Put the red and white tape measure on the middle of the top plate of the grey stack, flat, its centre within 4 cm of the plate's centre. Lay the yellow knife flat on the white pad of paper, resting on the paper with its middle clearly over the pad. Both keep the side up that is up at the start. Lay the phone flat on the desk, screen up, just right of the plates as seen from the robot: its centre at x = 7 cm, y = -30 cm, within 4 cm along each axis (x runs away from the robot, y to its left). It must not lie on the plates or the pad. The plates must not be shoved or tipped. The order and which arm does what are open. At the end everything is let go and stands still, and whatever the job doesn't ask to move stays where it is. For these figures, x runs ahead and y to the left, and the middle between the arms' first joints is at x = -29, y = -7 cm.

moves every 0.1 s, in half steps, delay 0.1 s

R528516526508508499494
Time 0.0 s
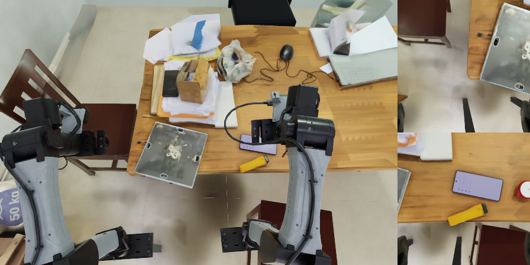C561 R553647337501589546600497504097 L414649327500590544600499504098

R557534554514514496494
R589570565511524494500
R605586567509528493500
R613602563503530493500
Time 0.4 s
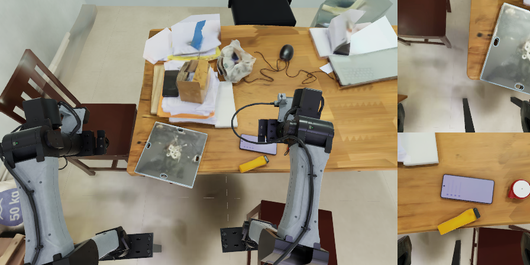C561 R564658342507589545600496492093 L414649327500590544600499504098

R619610563501532494500
R616612559499532496500
R616612555499532496500
R609608552498532498500
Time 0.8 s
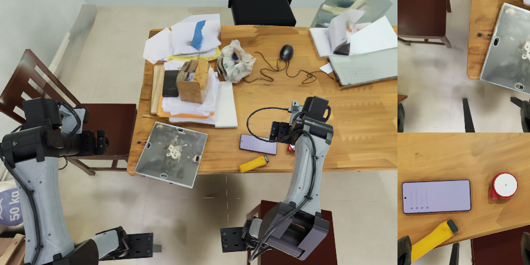C561 R584681349514592536596495474093 L414649327500590544600499504098

R606608546496532501500
R591598537496530503500
R577590527495528505500
R551572514495522507500
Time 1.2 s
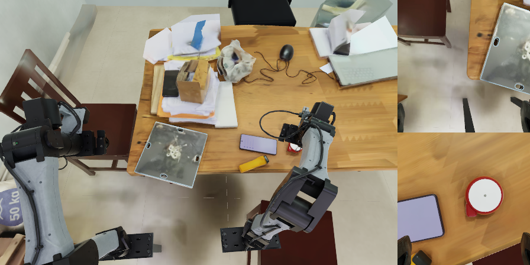C561 R596697353517594530592496461093 L414649327500590544600499504098

R533560507493518509500
R519532505495512505500
R511512506498508502500
R507498507
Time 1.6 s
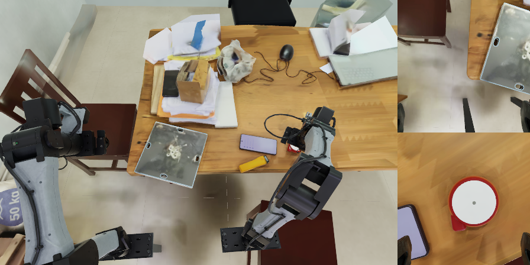C561 R599706352514596525590498456093 L414649327500590544600499504098

R507494507
R507494507
R507494507
R505494507
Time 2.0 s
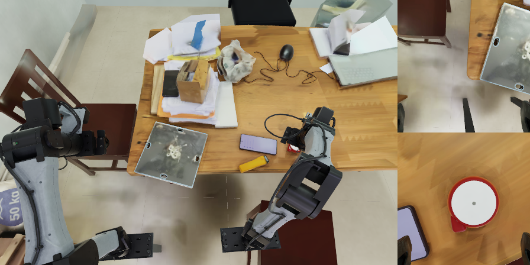C561 R600705353515595526589498455093 L414649327500590544600499504098

R505498503
hold
R500506498
hold
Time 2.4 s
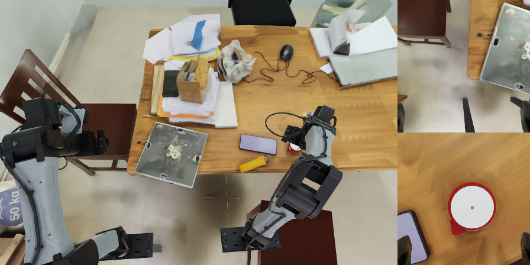C561 R600705353516595526589498454093 L414649327500590544600499504098

hold
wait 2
R521524521506498497500
R543550544513498494500
R541572544509498495500
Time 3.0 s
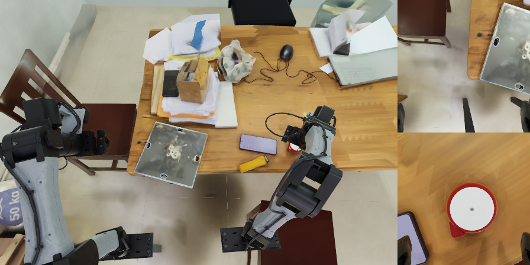C561 R603708355516595526589498454093 L414649327500590544600499504098

R532578536505498495500
R511558517500496498500
R498546500496496503500
R493528493496496503500
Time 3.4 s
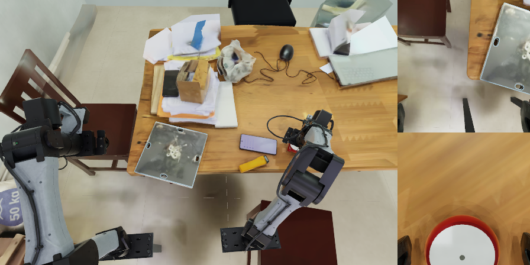C561 R607718358517595526588498452093 L414649327500590544600499504098

R491520493
R491514493
R491514493
R491514491
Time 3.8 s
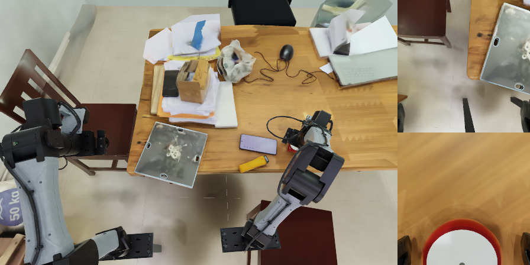C561 R607719359517595526588498452093 L414649327500590544600499504098

R491516491
R493514491
R495508497
hold
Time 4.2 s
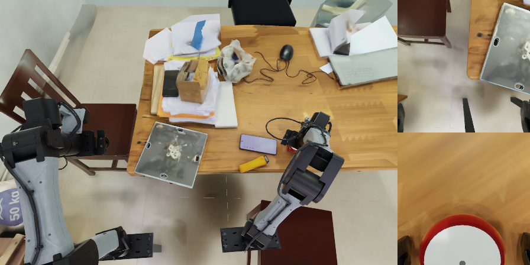C561 R606721357516596525588497453093 L414649327500590543600499504098

hold
hold
R498500500500500500460
R498500500500500500460
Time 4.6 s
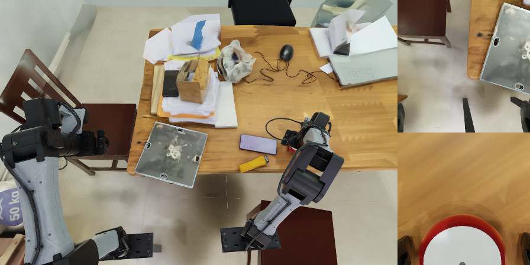C561 R606721357516596525589497454067 L414649327500590543600499504098

R498500500500500500460
R498498500500500500460
R500500498500500500460
R500500498500500500460
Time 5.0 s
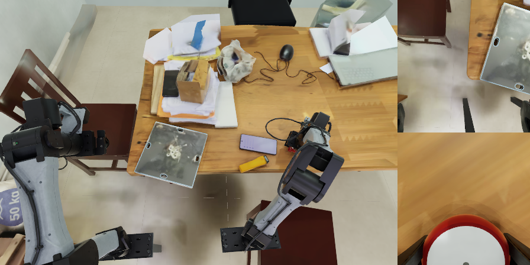C561 R606721358516596525589497454061 L414649327500590543600499504098

R499452494
R498404490499502496490
R472364488501500494490
R453328495506500489490
R404352507512498486490
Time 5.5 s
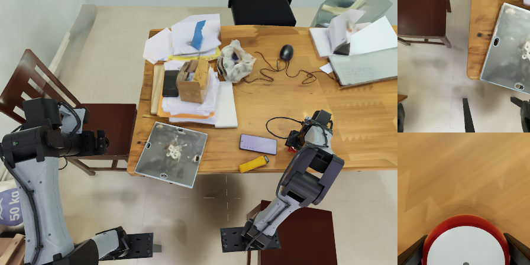C561 R602711355516596522589496455061 L414649327500590543600499504098

R368398508513500490490
R339456493505502495490
R332492475496506501490
R338500474496510501490
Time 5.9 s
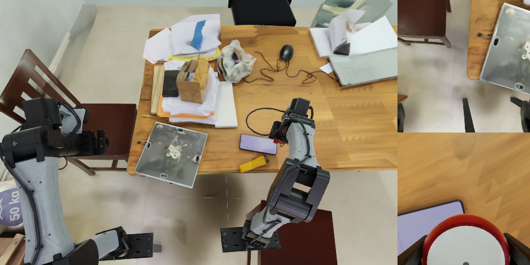C561 R576702357517595526593494463061 L414649327500590543600499504098

R345492481500514498490
R346484487506514497490
R349480489508516497490
R349478489508516499490
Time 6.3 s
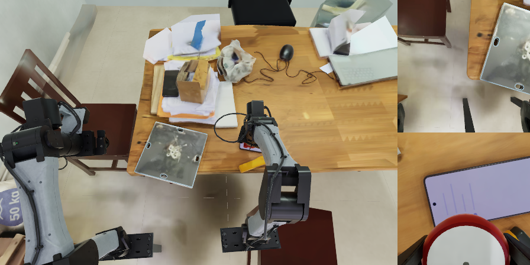C561 R543704355515596524594493467061 L414649327500590543600499504098

R349476489508516499490
R349474495508516499490
R346476502508516499490
R346478500508516499490
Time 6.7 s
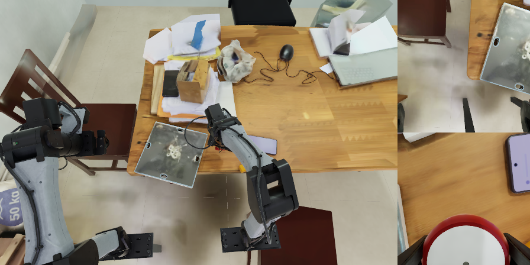C561 R513704353514596525595494470061 L414649327500590543600499504098

R348480497506516497490
R349480495506516497490
R350480497506514497490
R365494501508514501490
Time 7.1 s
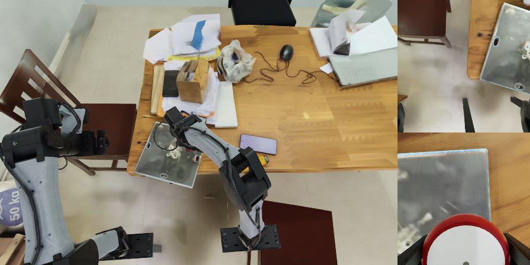C561 R487704353512596526595496470061 L414649327500590543600499504098

R377508505509514503490
R422528506509514503490
R453538511507514503490
R487532510506512501490
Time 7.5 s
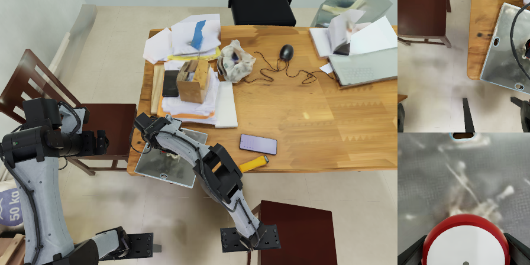C561 R469711351511596526595498469061 L414649327500590543600499504098

R500520512506510501490
R509516505506508497490
R518518497501506494490
R516512500501506494490
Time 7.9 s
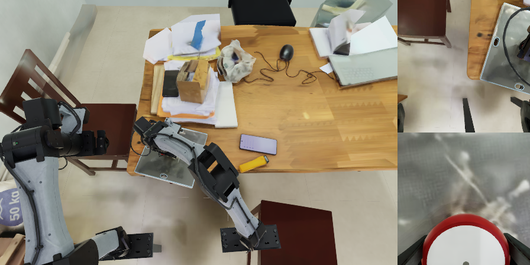C561 R469716351511596525594498467061 L414649327500590543600499504098

R512504502503504493490
R509496505503504495490
R509494505503504495490
R509494505503504495490
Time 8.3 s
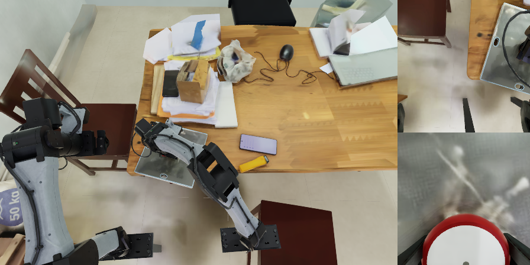C561 R470716351512596525594497467061 L414649327500590543600499504098

R509494505503504495490
R507494505503504495490
R505494505504504497490
R505494505
R503494504
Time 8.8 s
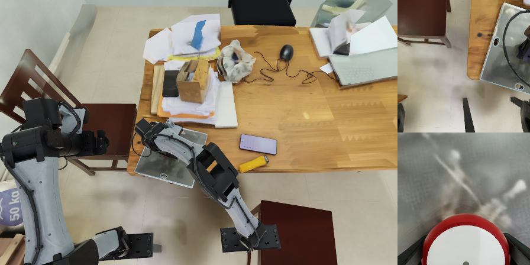C561 R470716352513596526594496465061 L414649327500590543600499504098

R500494502
R498494502
R498496502
hold
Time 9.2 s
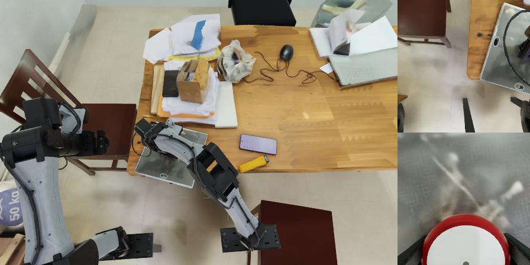C561 R470716352514595527593496465061 L414649327500590543600499504098

hold
hold
R500500500500500500536
R500500500500500500536
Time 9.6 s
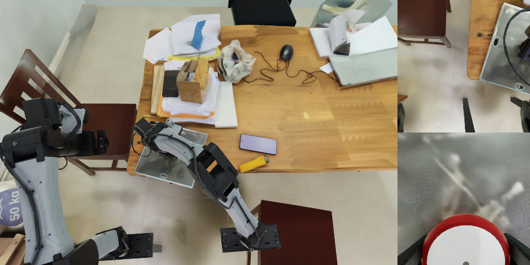C561 R470716352514595527593496465080 L414649327500590543600499504098

R500498500500500500530
R500496498
R503464495
R507434493
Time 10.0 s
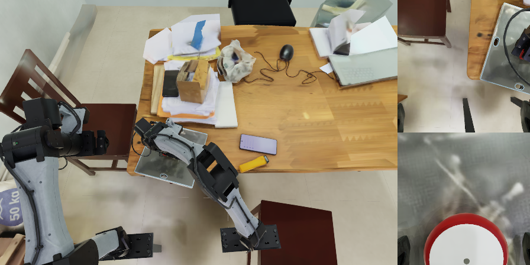C561 R470715352514595527593496465096 L414649327500590543600499504098

R508392487502500502500
R509362478505500505500
R545370475510506511500
R579392476514514514500
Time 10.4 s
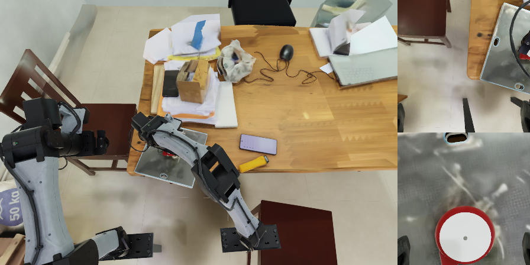C561 R471701352512595529593499464096 L414649327500590543600499504098

R627446470509530509500
R654490476507544505500
R665518481503552504469
R664526477503556506469
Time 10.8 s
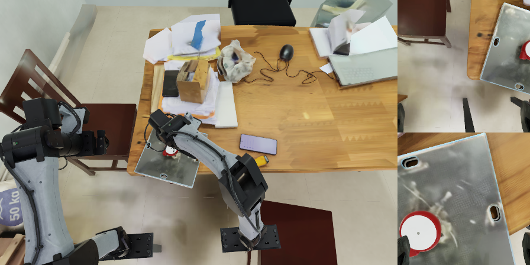C561 R495696345517595527585499447082 L414649327500590543600499504098

R660520475505556507483
R658514476507556507500
R654514476507554505500
R652518476505552503500
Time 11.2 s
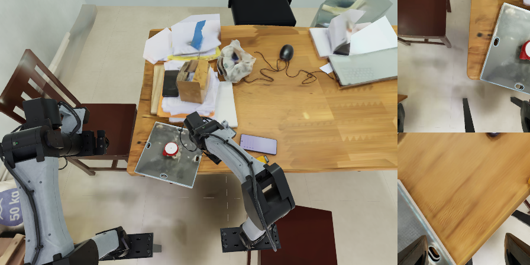C561 R523700340524595520564500423065 L414649327500590543600499504098

R636522475502544502500
R620522475502538502500
R591520474498528500500
R571518473494520499500
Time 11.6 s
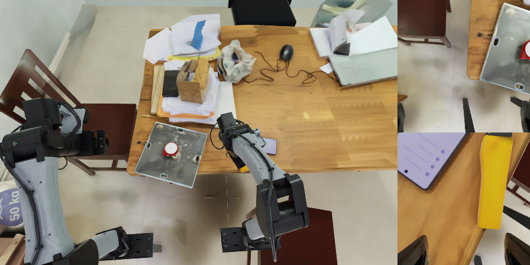C561 R545704336529595511541498409065 L414649327500590543600499504098

R539512480496508501500
R516508485
R502504490
R499502492
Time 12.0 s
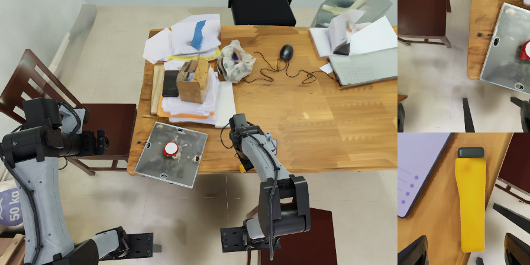C561 R550705334530595508536496407065 L414649327500590543600499504098

R499502492
R499502492
R499500494
hold
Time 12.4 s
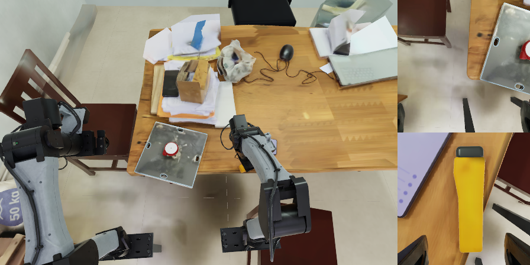C561 R550705334530595508538497407065 L414649327500590543600499504098

hold
hold
hold
hold
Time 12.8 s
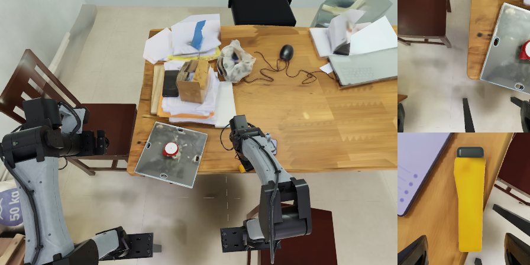C561 R550705334529595509538497408065 L414649327500590543600499504098

hold
R509520519509500503500
R522540539519500503500
R530558536514500502500
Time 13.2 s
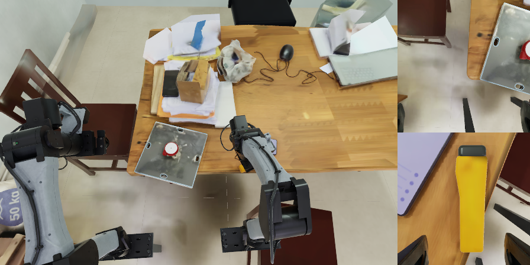C561 R551708334528595511538499408065 L414649327500590543600499504098

R531564532510498500500
R524560523504496499500
R518558513498496498500
R512544502494498499500
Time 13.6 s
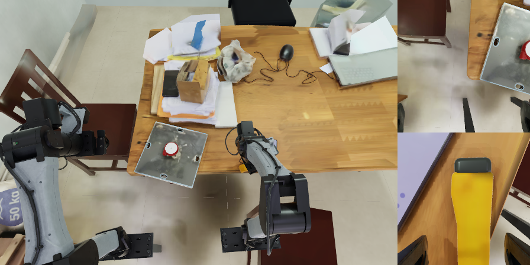C561 R556717335528595512538500407065 L414649327500590543600499504098

R511536492490498498500
R507524491492500499500
R505518493494500499500
R504514497
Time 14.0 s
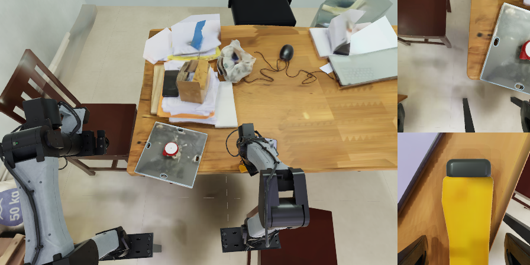C561 R557720335529595510539498408065 L414649327500590543600499504098

R504512497
R504512497
R504512497
R502510498
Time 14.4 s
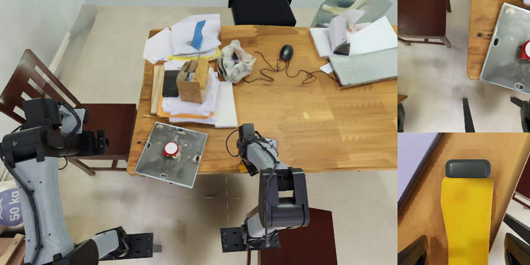C561 R557720335529595510539498408065 L414649327500590543600499504098

R502506498
hold
hold
hold
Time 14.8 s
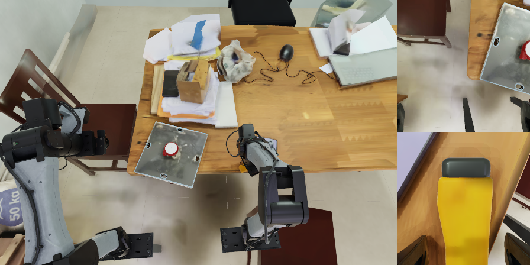C561 R557721334529595509538497408065 L414649327500590543600499504098

R500500500500500500460
R500500500500500500460
R500500500500500500460
R500500500500500500471
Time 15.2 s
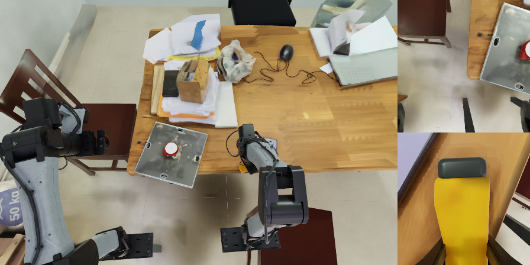C561 R557721334529595509538497408030 L414649327500590543600499504098

R500500500500500500471
R500500500500500500471
R499484496
R499470492
R499450492
R499430494
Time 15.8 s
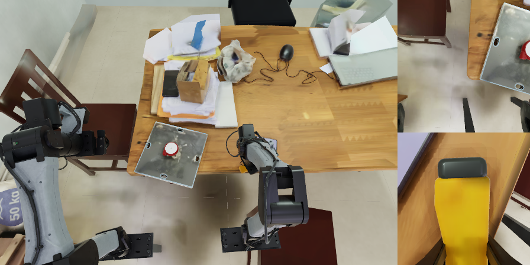C561 R557720333529595507539495408030 L414649327500590543600499504098

R498422502
R499424504504500499490
R495418507500500502490
R491408509497500505490
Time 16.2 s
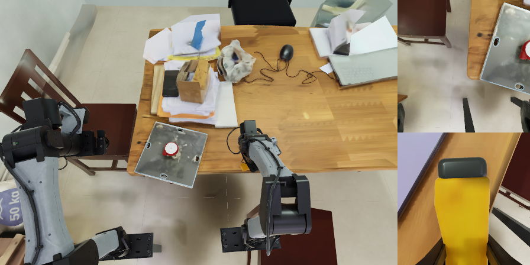C561 R557711333529595507539496408030 L414649327500590543600499504098

R472410565505478505490
R454424608511454506490
R442456633507432505490
R433482640503418504490
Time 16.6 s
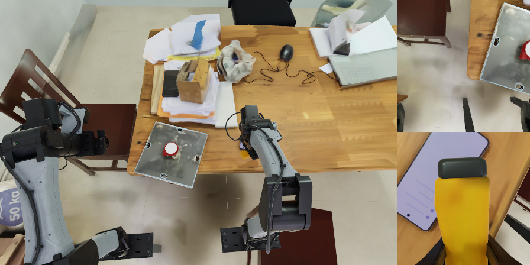C561 R554700348525596515552500414030 L414649327500590543600499504098

R432492636501412504490
R432488636503408504490
R430482636505406503490
R428480639505404503490
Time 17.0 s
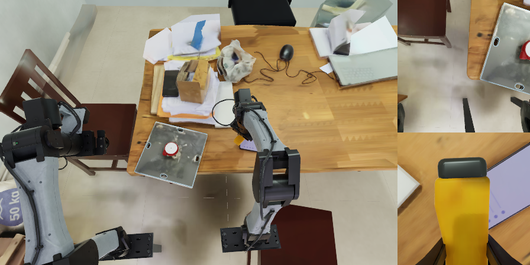C561 R546702368516597520582498442030 L414649327500590543600499504098

R431482630505410503490
R435484617505414503490
R441488600502422502490
R445492591502428502490
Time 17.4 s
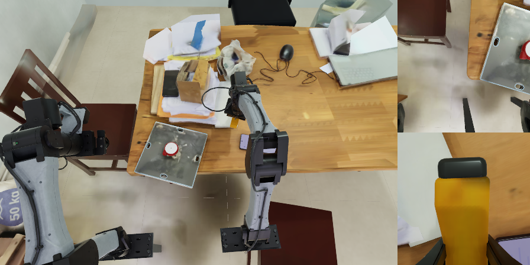C561 R538702390506596526598500479030 L414649327500590543600499504098

R452510593508440499490
R456526594510452498490
R466542570510468498490
R472548553510480498490
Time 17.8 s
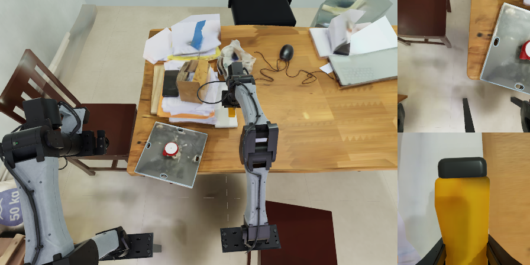C561 R534708405502596529600497502030 L414649327500590543600499504098

R476536526508488501490
R477522522509492503490
R479520511505494503490
R480522503500496502490
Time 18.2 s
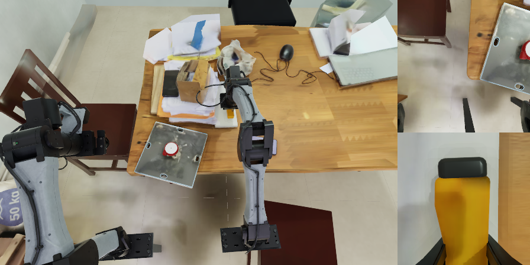C561 R534714406502596529600496505030 L414649327500590543600499504098

R482518501
R481512505
R479504509505496503490
R479500511505496503490
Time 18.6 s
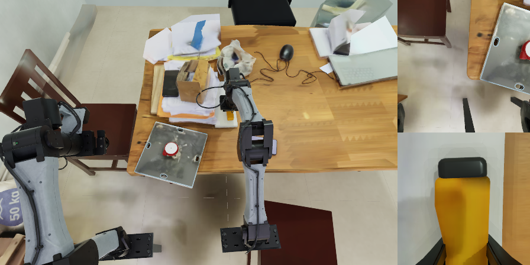C561 R534716405502596527600496506030 L414649327500590543600499504098

R479498511507496503490
R479498511505496503490
R481498509505496503490
R489498508
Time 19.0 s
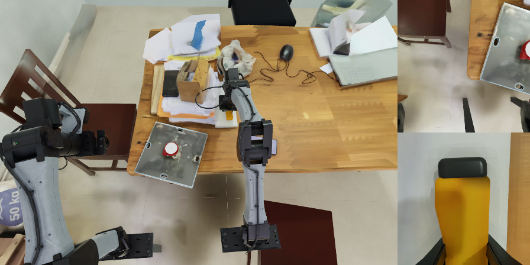C561 R532716405502596528600496507030 L414649327500590543600499504098

R495496507
R501498504
hold
hold
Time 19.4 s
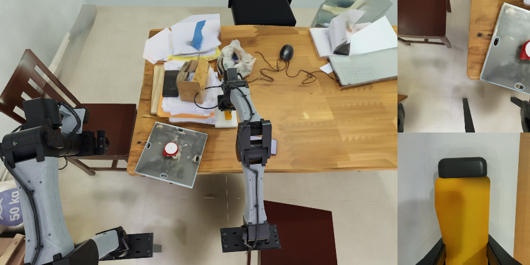C561 R531716406501596529600497508030 L414649327500590543600499504098

hold
R502498500500500500531
R502498500500500500531
R504496499500500500527
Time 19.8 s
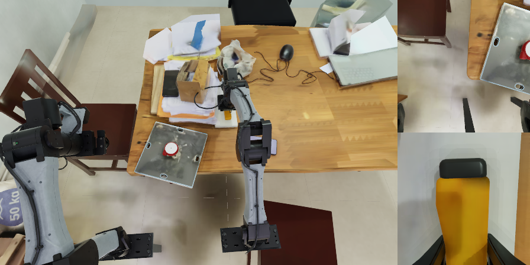C561 R531716406500596529600497508059 L414649327500590543600499504098

R504496499
R503462495
R502430490
R501386482503500504500
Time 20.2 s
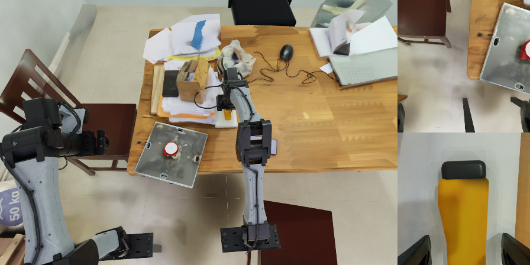C561 R531713407500595530600497508060 L414649327500590543600499504098

R501358469505500505500
R515368455511492508500
R527374453520484509500
R548416432515458508538
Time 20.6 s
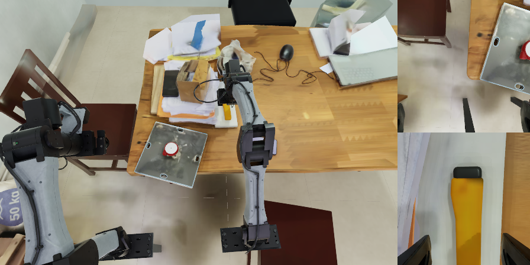C561 R531700402496595532599500511060 L414649327500590543600499504098

R562458428513438504538
R567502413504420501520
R566520405500412498500
R562520405502404498500
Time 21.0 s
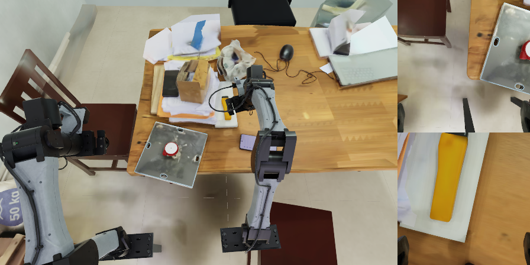C561 R546701388484595527590503544098 L414649327500590543600499504098

R559510408504402499500
R560502406506400499500
R561500399504400499500
R560498393502398500500
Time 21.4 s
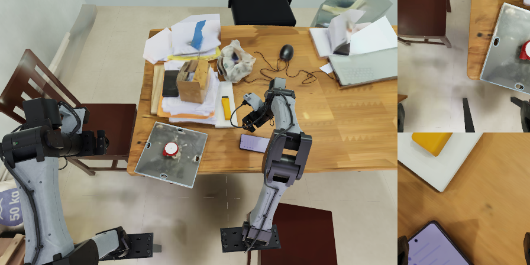C561 R559706377476595520563500578098 L414649327500590543600499504098

R560500390500400498500
R547500402500410500500
R536502418500420502500
R511502440497444505500
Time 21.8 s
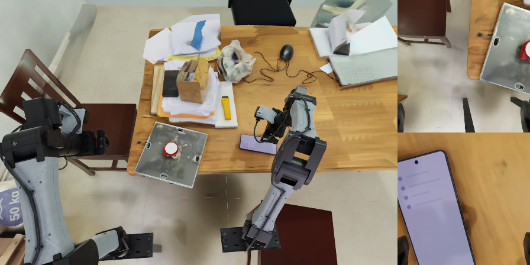C561 R570706366473595514529494596098 L414649327500590543600499504098

R495500456493464505500
R485500468491480505500
R484498472489490506500
R486496474489494506500
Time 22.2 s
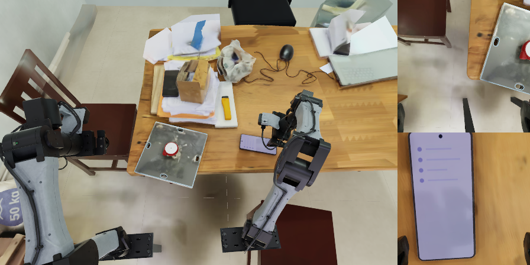C561 R570707365472595512518493598098 L414649327500590543600499504098

R486496476489498506500
R487498480491498505500
R490498485493500505500
R493498491
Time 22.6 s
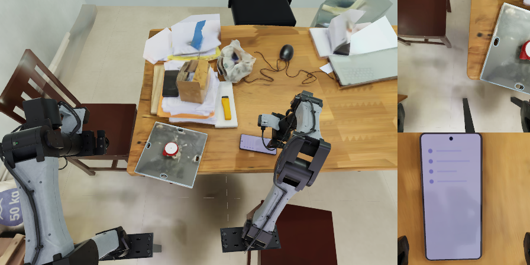C561 R569706362471595508517497599098 L414649327500590543600499504098

R495498495
hold
hold
hold
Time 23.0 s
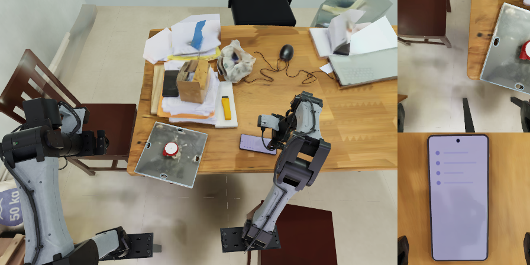C561 R568706361470595507517499599098 L414649327500590543600499504098

hold
R490526516510500496500
R484550529519500493500
R474570518515500494500
R474566512510502496500
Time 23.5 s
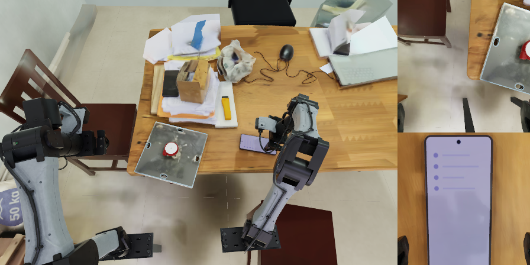C561 R564714360469595506515499599098 L414649327500590543600499504098

R486540514510506496500
R492526513508506497500
R492522503502506498500
R489520494498504500500
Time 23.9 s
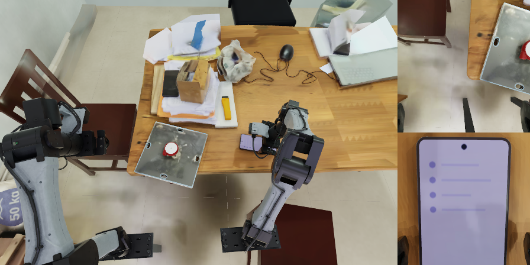C561 R562720361470595507515497599098 L414649327500590543600499504098

R493516493
R497512494
R500508498
R500508498
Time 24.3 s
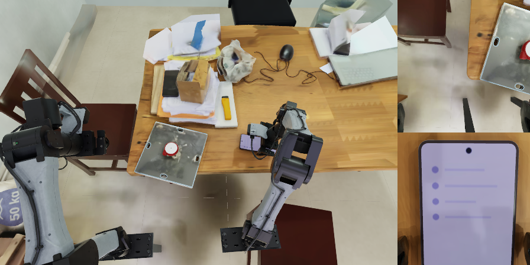C561 R561721360469595507515498599098 L414649327500590543600499504098

R500508498
R500508498
R500506500
hold
hold
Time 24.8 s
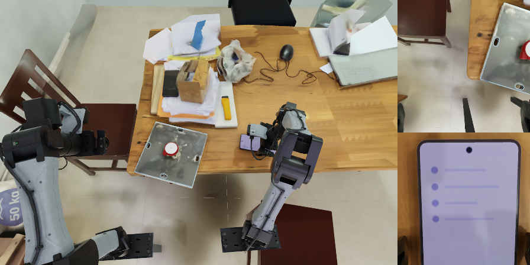C561 R561722360469595507516498599098 L414649327500590543600499504098

hold
hold
hold
R501500496
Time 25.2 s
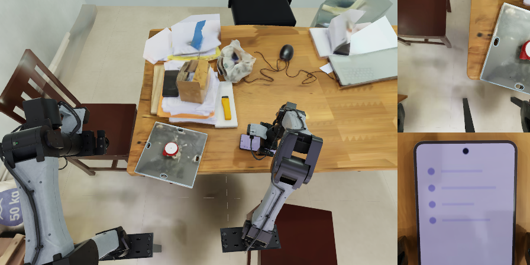C561 R560722361469595508517497599098 L414649327500590543600499504098

R501500496
R501500496
R501500496
R501500496498500498460
R501500496498500498460
R502500498498500498460
R501500496498500498460
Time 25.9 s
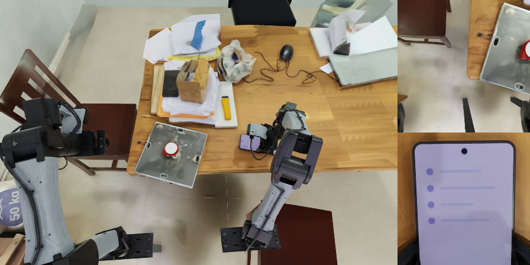C561 R560722361469595508517497598076 L414649327500590543600499504098

R501500496498500498460
R501500496498500498460
R501500496
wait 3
R499456494
R497414492502500500490
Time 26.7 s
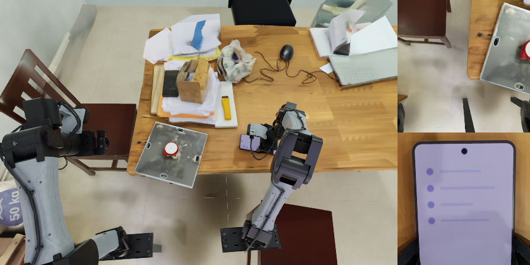C561 R560722360469595508517498598076 L414649327500590543600499504098

R469382499506500499490
R442356517516500500490
R401384538528500500490
R374428548531500503490
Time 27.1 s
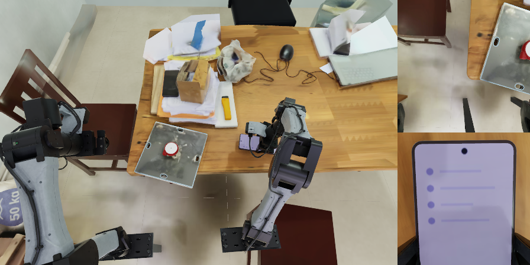C561 R554709358473596506516499599076 L414649327500590543600499504098

R384498536521504507490
R410550530513506508490
R452560528511510508490
R477550532511510508490
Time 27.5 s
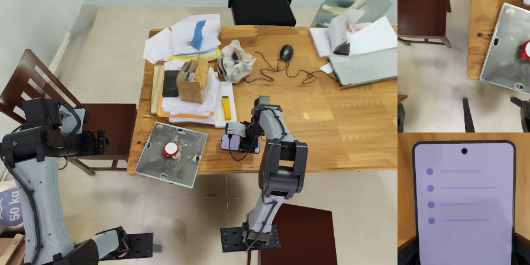C561 R537715355473596504514500599076 L414649327500590543600499504098

R492534538513508508490
R493524535513504508490
R492516528511502508490
R493514519507502509490
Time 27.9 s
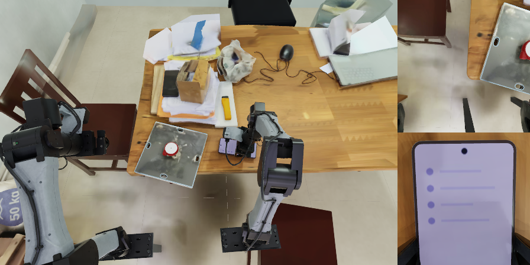C561 R537721355473596504517501599076 L414649327500590543600499504098

R493508521507500509490
R494502525509500509490
R493502523509500509490
R493502523509500509490
R493502523509500509490
R493502523507500507490
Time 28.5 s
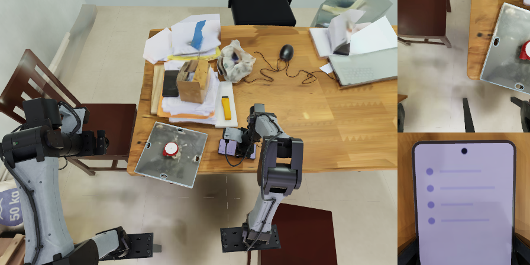C561 R536721355472596504517500599076 L414649327500590543600499504098

R493502521507500507490
R497500519507500505490
R500498514
R500496510
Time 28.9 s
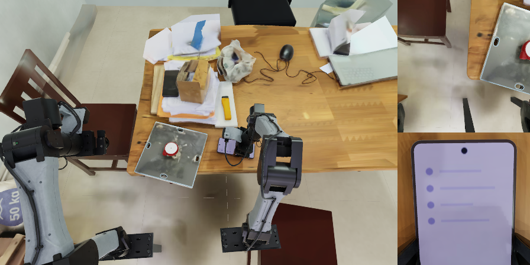C561 R535722356470595506517499599076 L414649327500590543600499504098

R499496508
R499496506
R499496506
R499496506
R499496504
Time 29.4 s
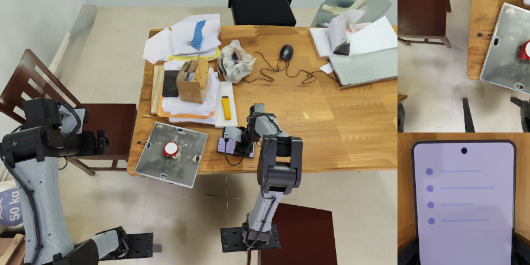C561 R535722357470595507517498599076 L414649327500590543600499504098

R501496504
R500496502
R500496500
R498496500
R498496500
R498496500
R500496500
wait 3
R498496498500500500524
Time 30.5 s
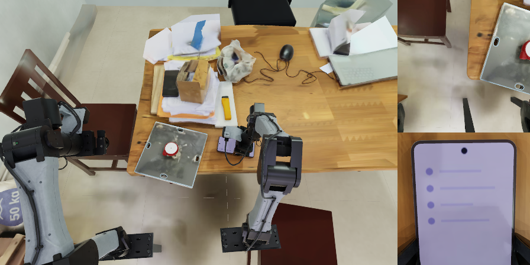C561 R536722358470595507517498599076 L414649327500590543600499504098

R500496498500500500524
R500494498500500500521
R501496496
R500466490
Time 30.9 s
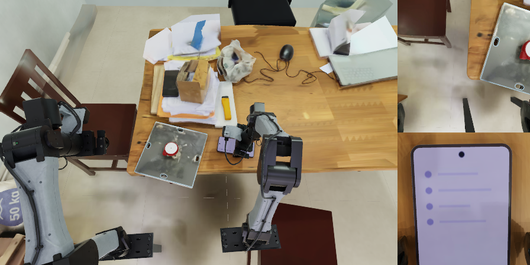C561 R535721358469595507517498599098 L414649327500590543600499504098

R502434486
R510398484
R517374481
R514376457500500498500
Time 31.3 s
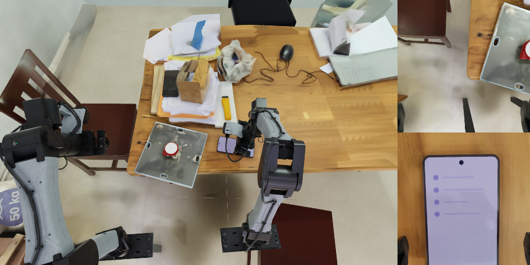C561 R536708359470595510517495598098 L414649327500590543600499504098

R507390430
R497432417490498500500
R493464426486498500500
R494492450488500500500
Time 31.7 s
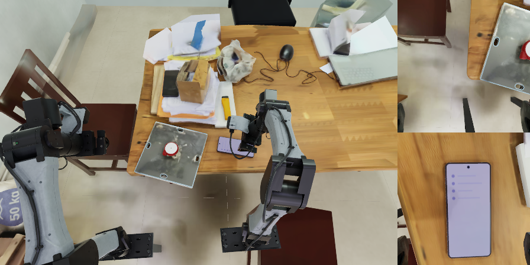C561 R536692352469594512517493598098 L414649327500590543600499504098

R496508464488500500500
R500512474490500498500
R501510480492500499500
R501510482494500499500
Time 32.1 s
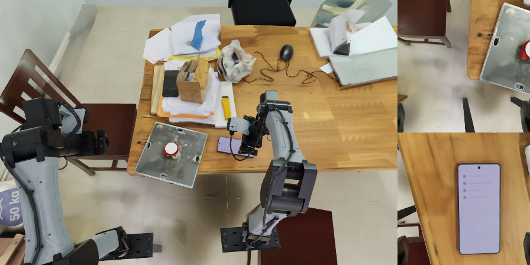C561 R536692350469595509517496598098 L414649327500590543600499504098

R502510484494500499500
R500508486
R502504490
R503502495
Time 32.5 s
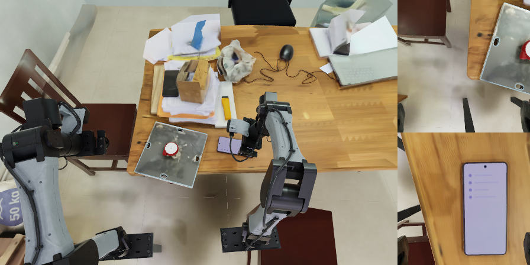C561 R536694348469595507517498599098 L414649327500590543600499504098

R502500498
hold
hold
hold
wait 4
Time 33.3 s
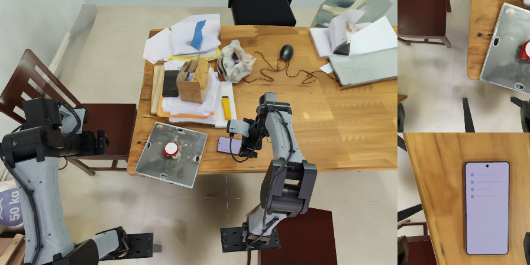C561 R536694348469595507517499599098 L414649327500590543600499504098

hold
hold
hold
hold
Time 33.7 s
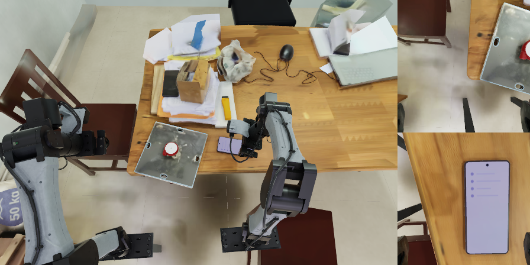C561 R536694348469595507517499599098 L414649327500590543600499504098

hold
hold
hold
hold
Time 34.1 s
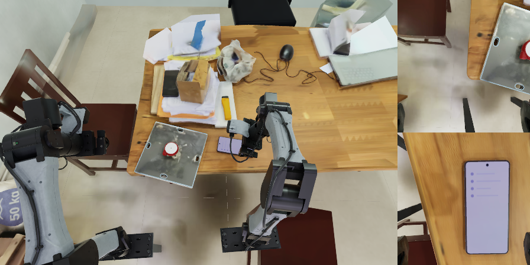C561 R536694348469595507517499599098 L414649327500590543600499504098

done
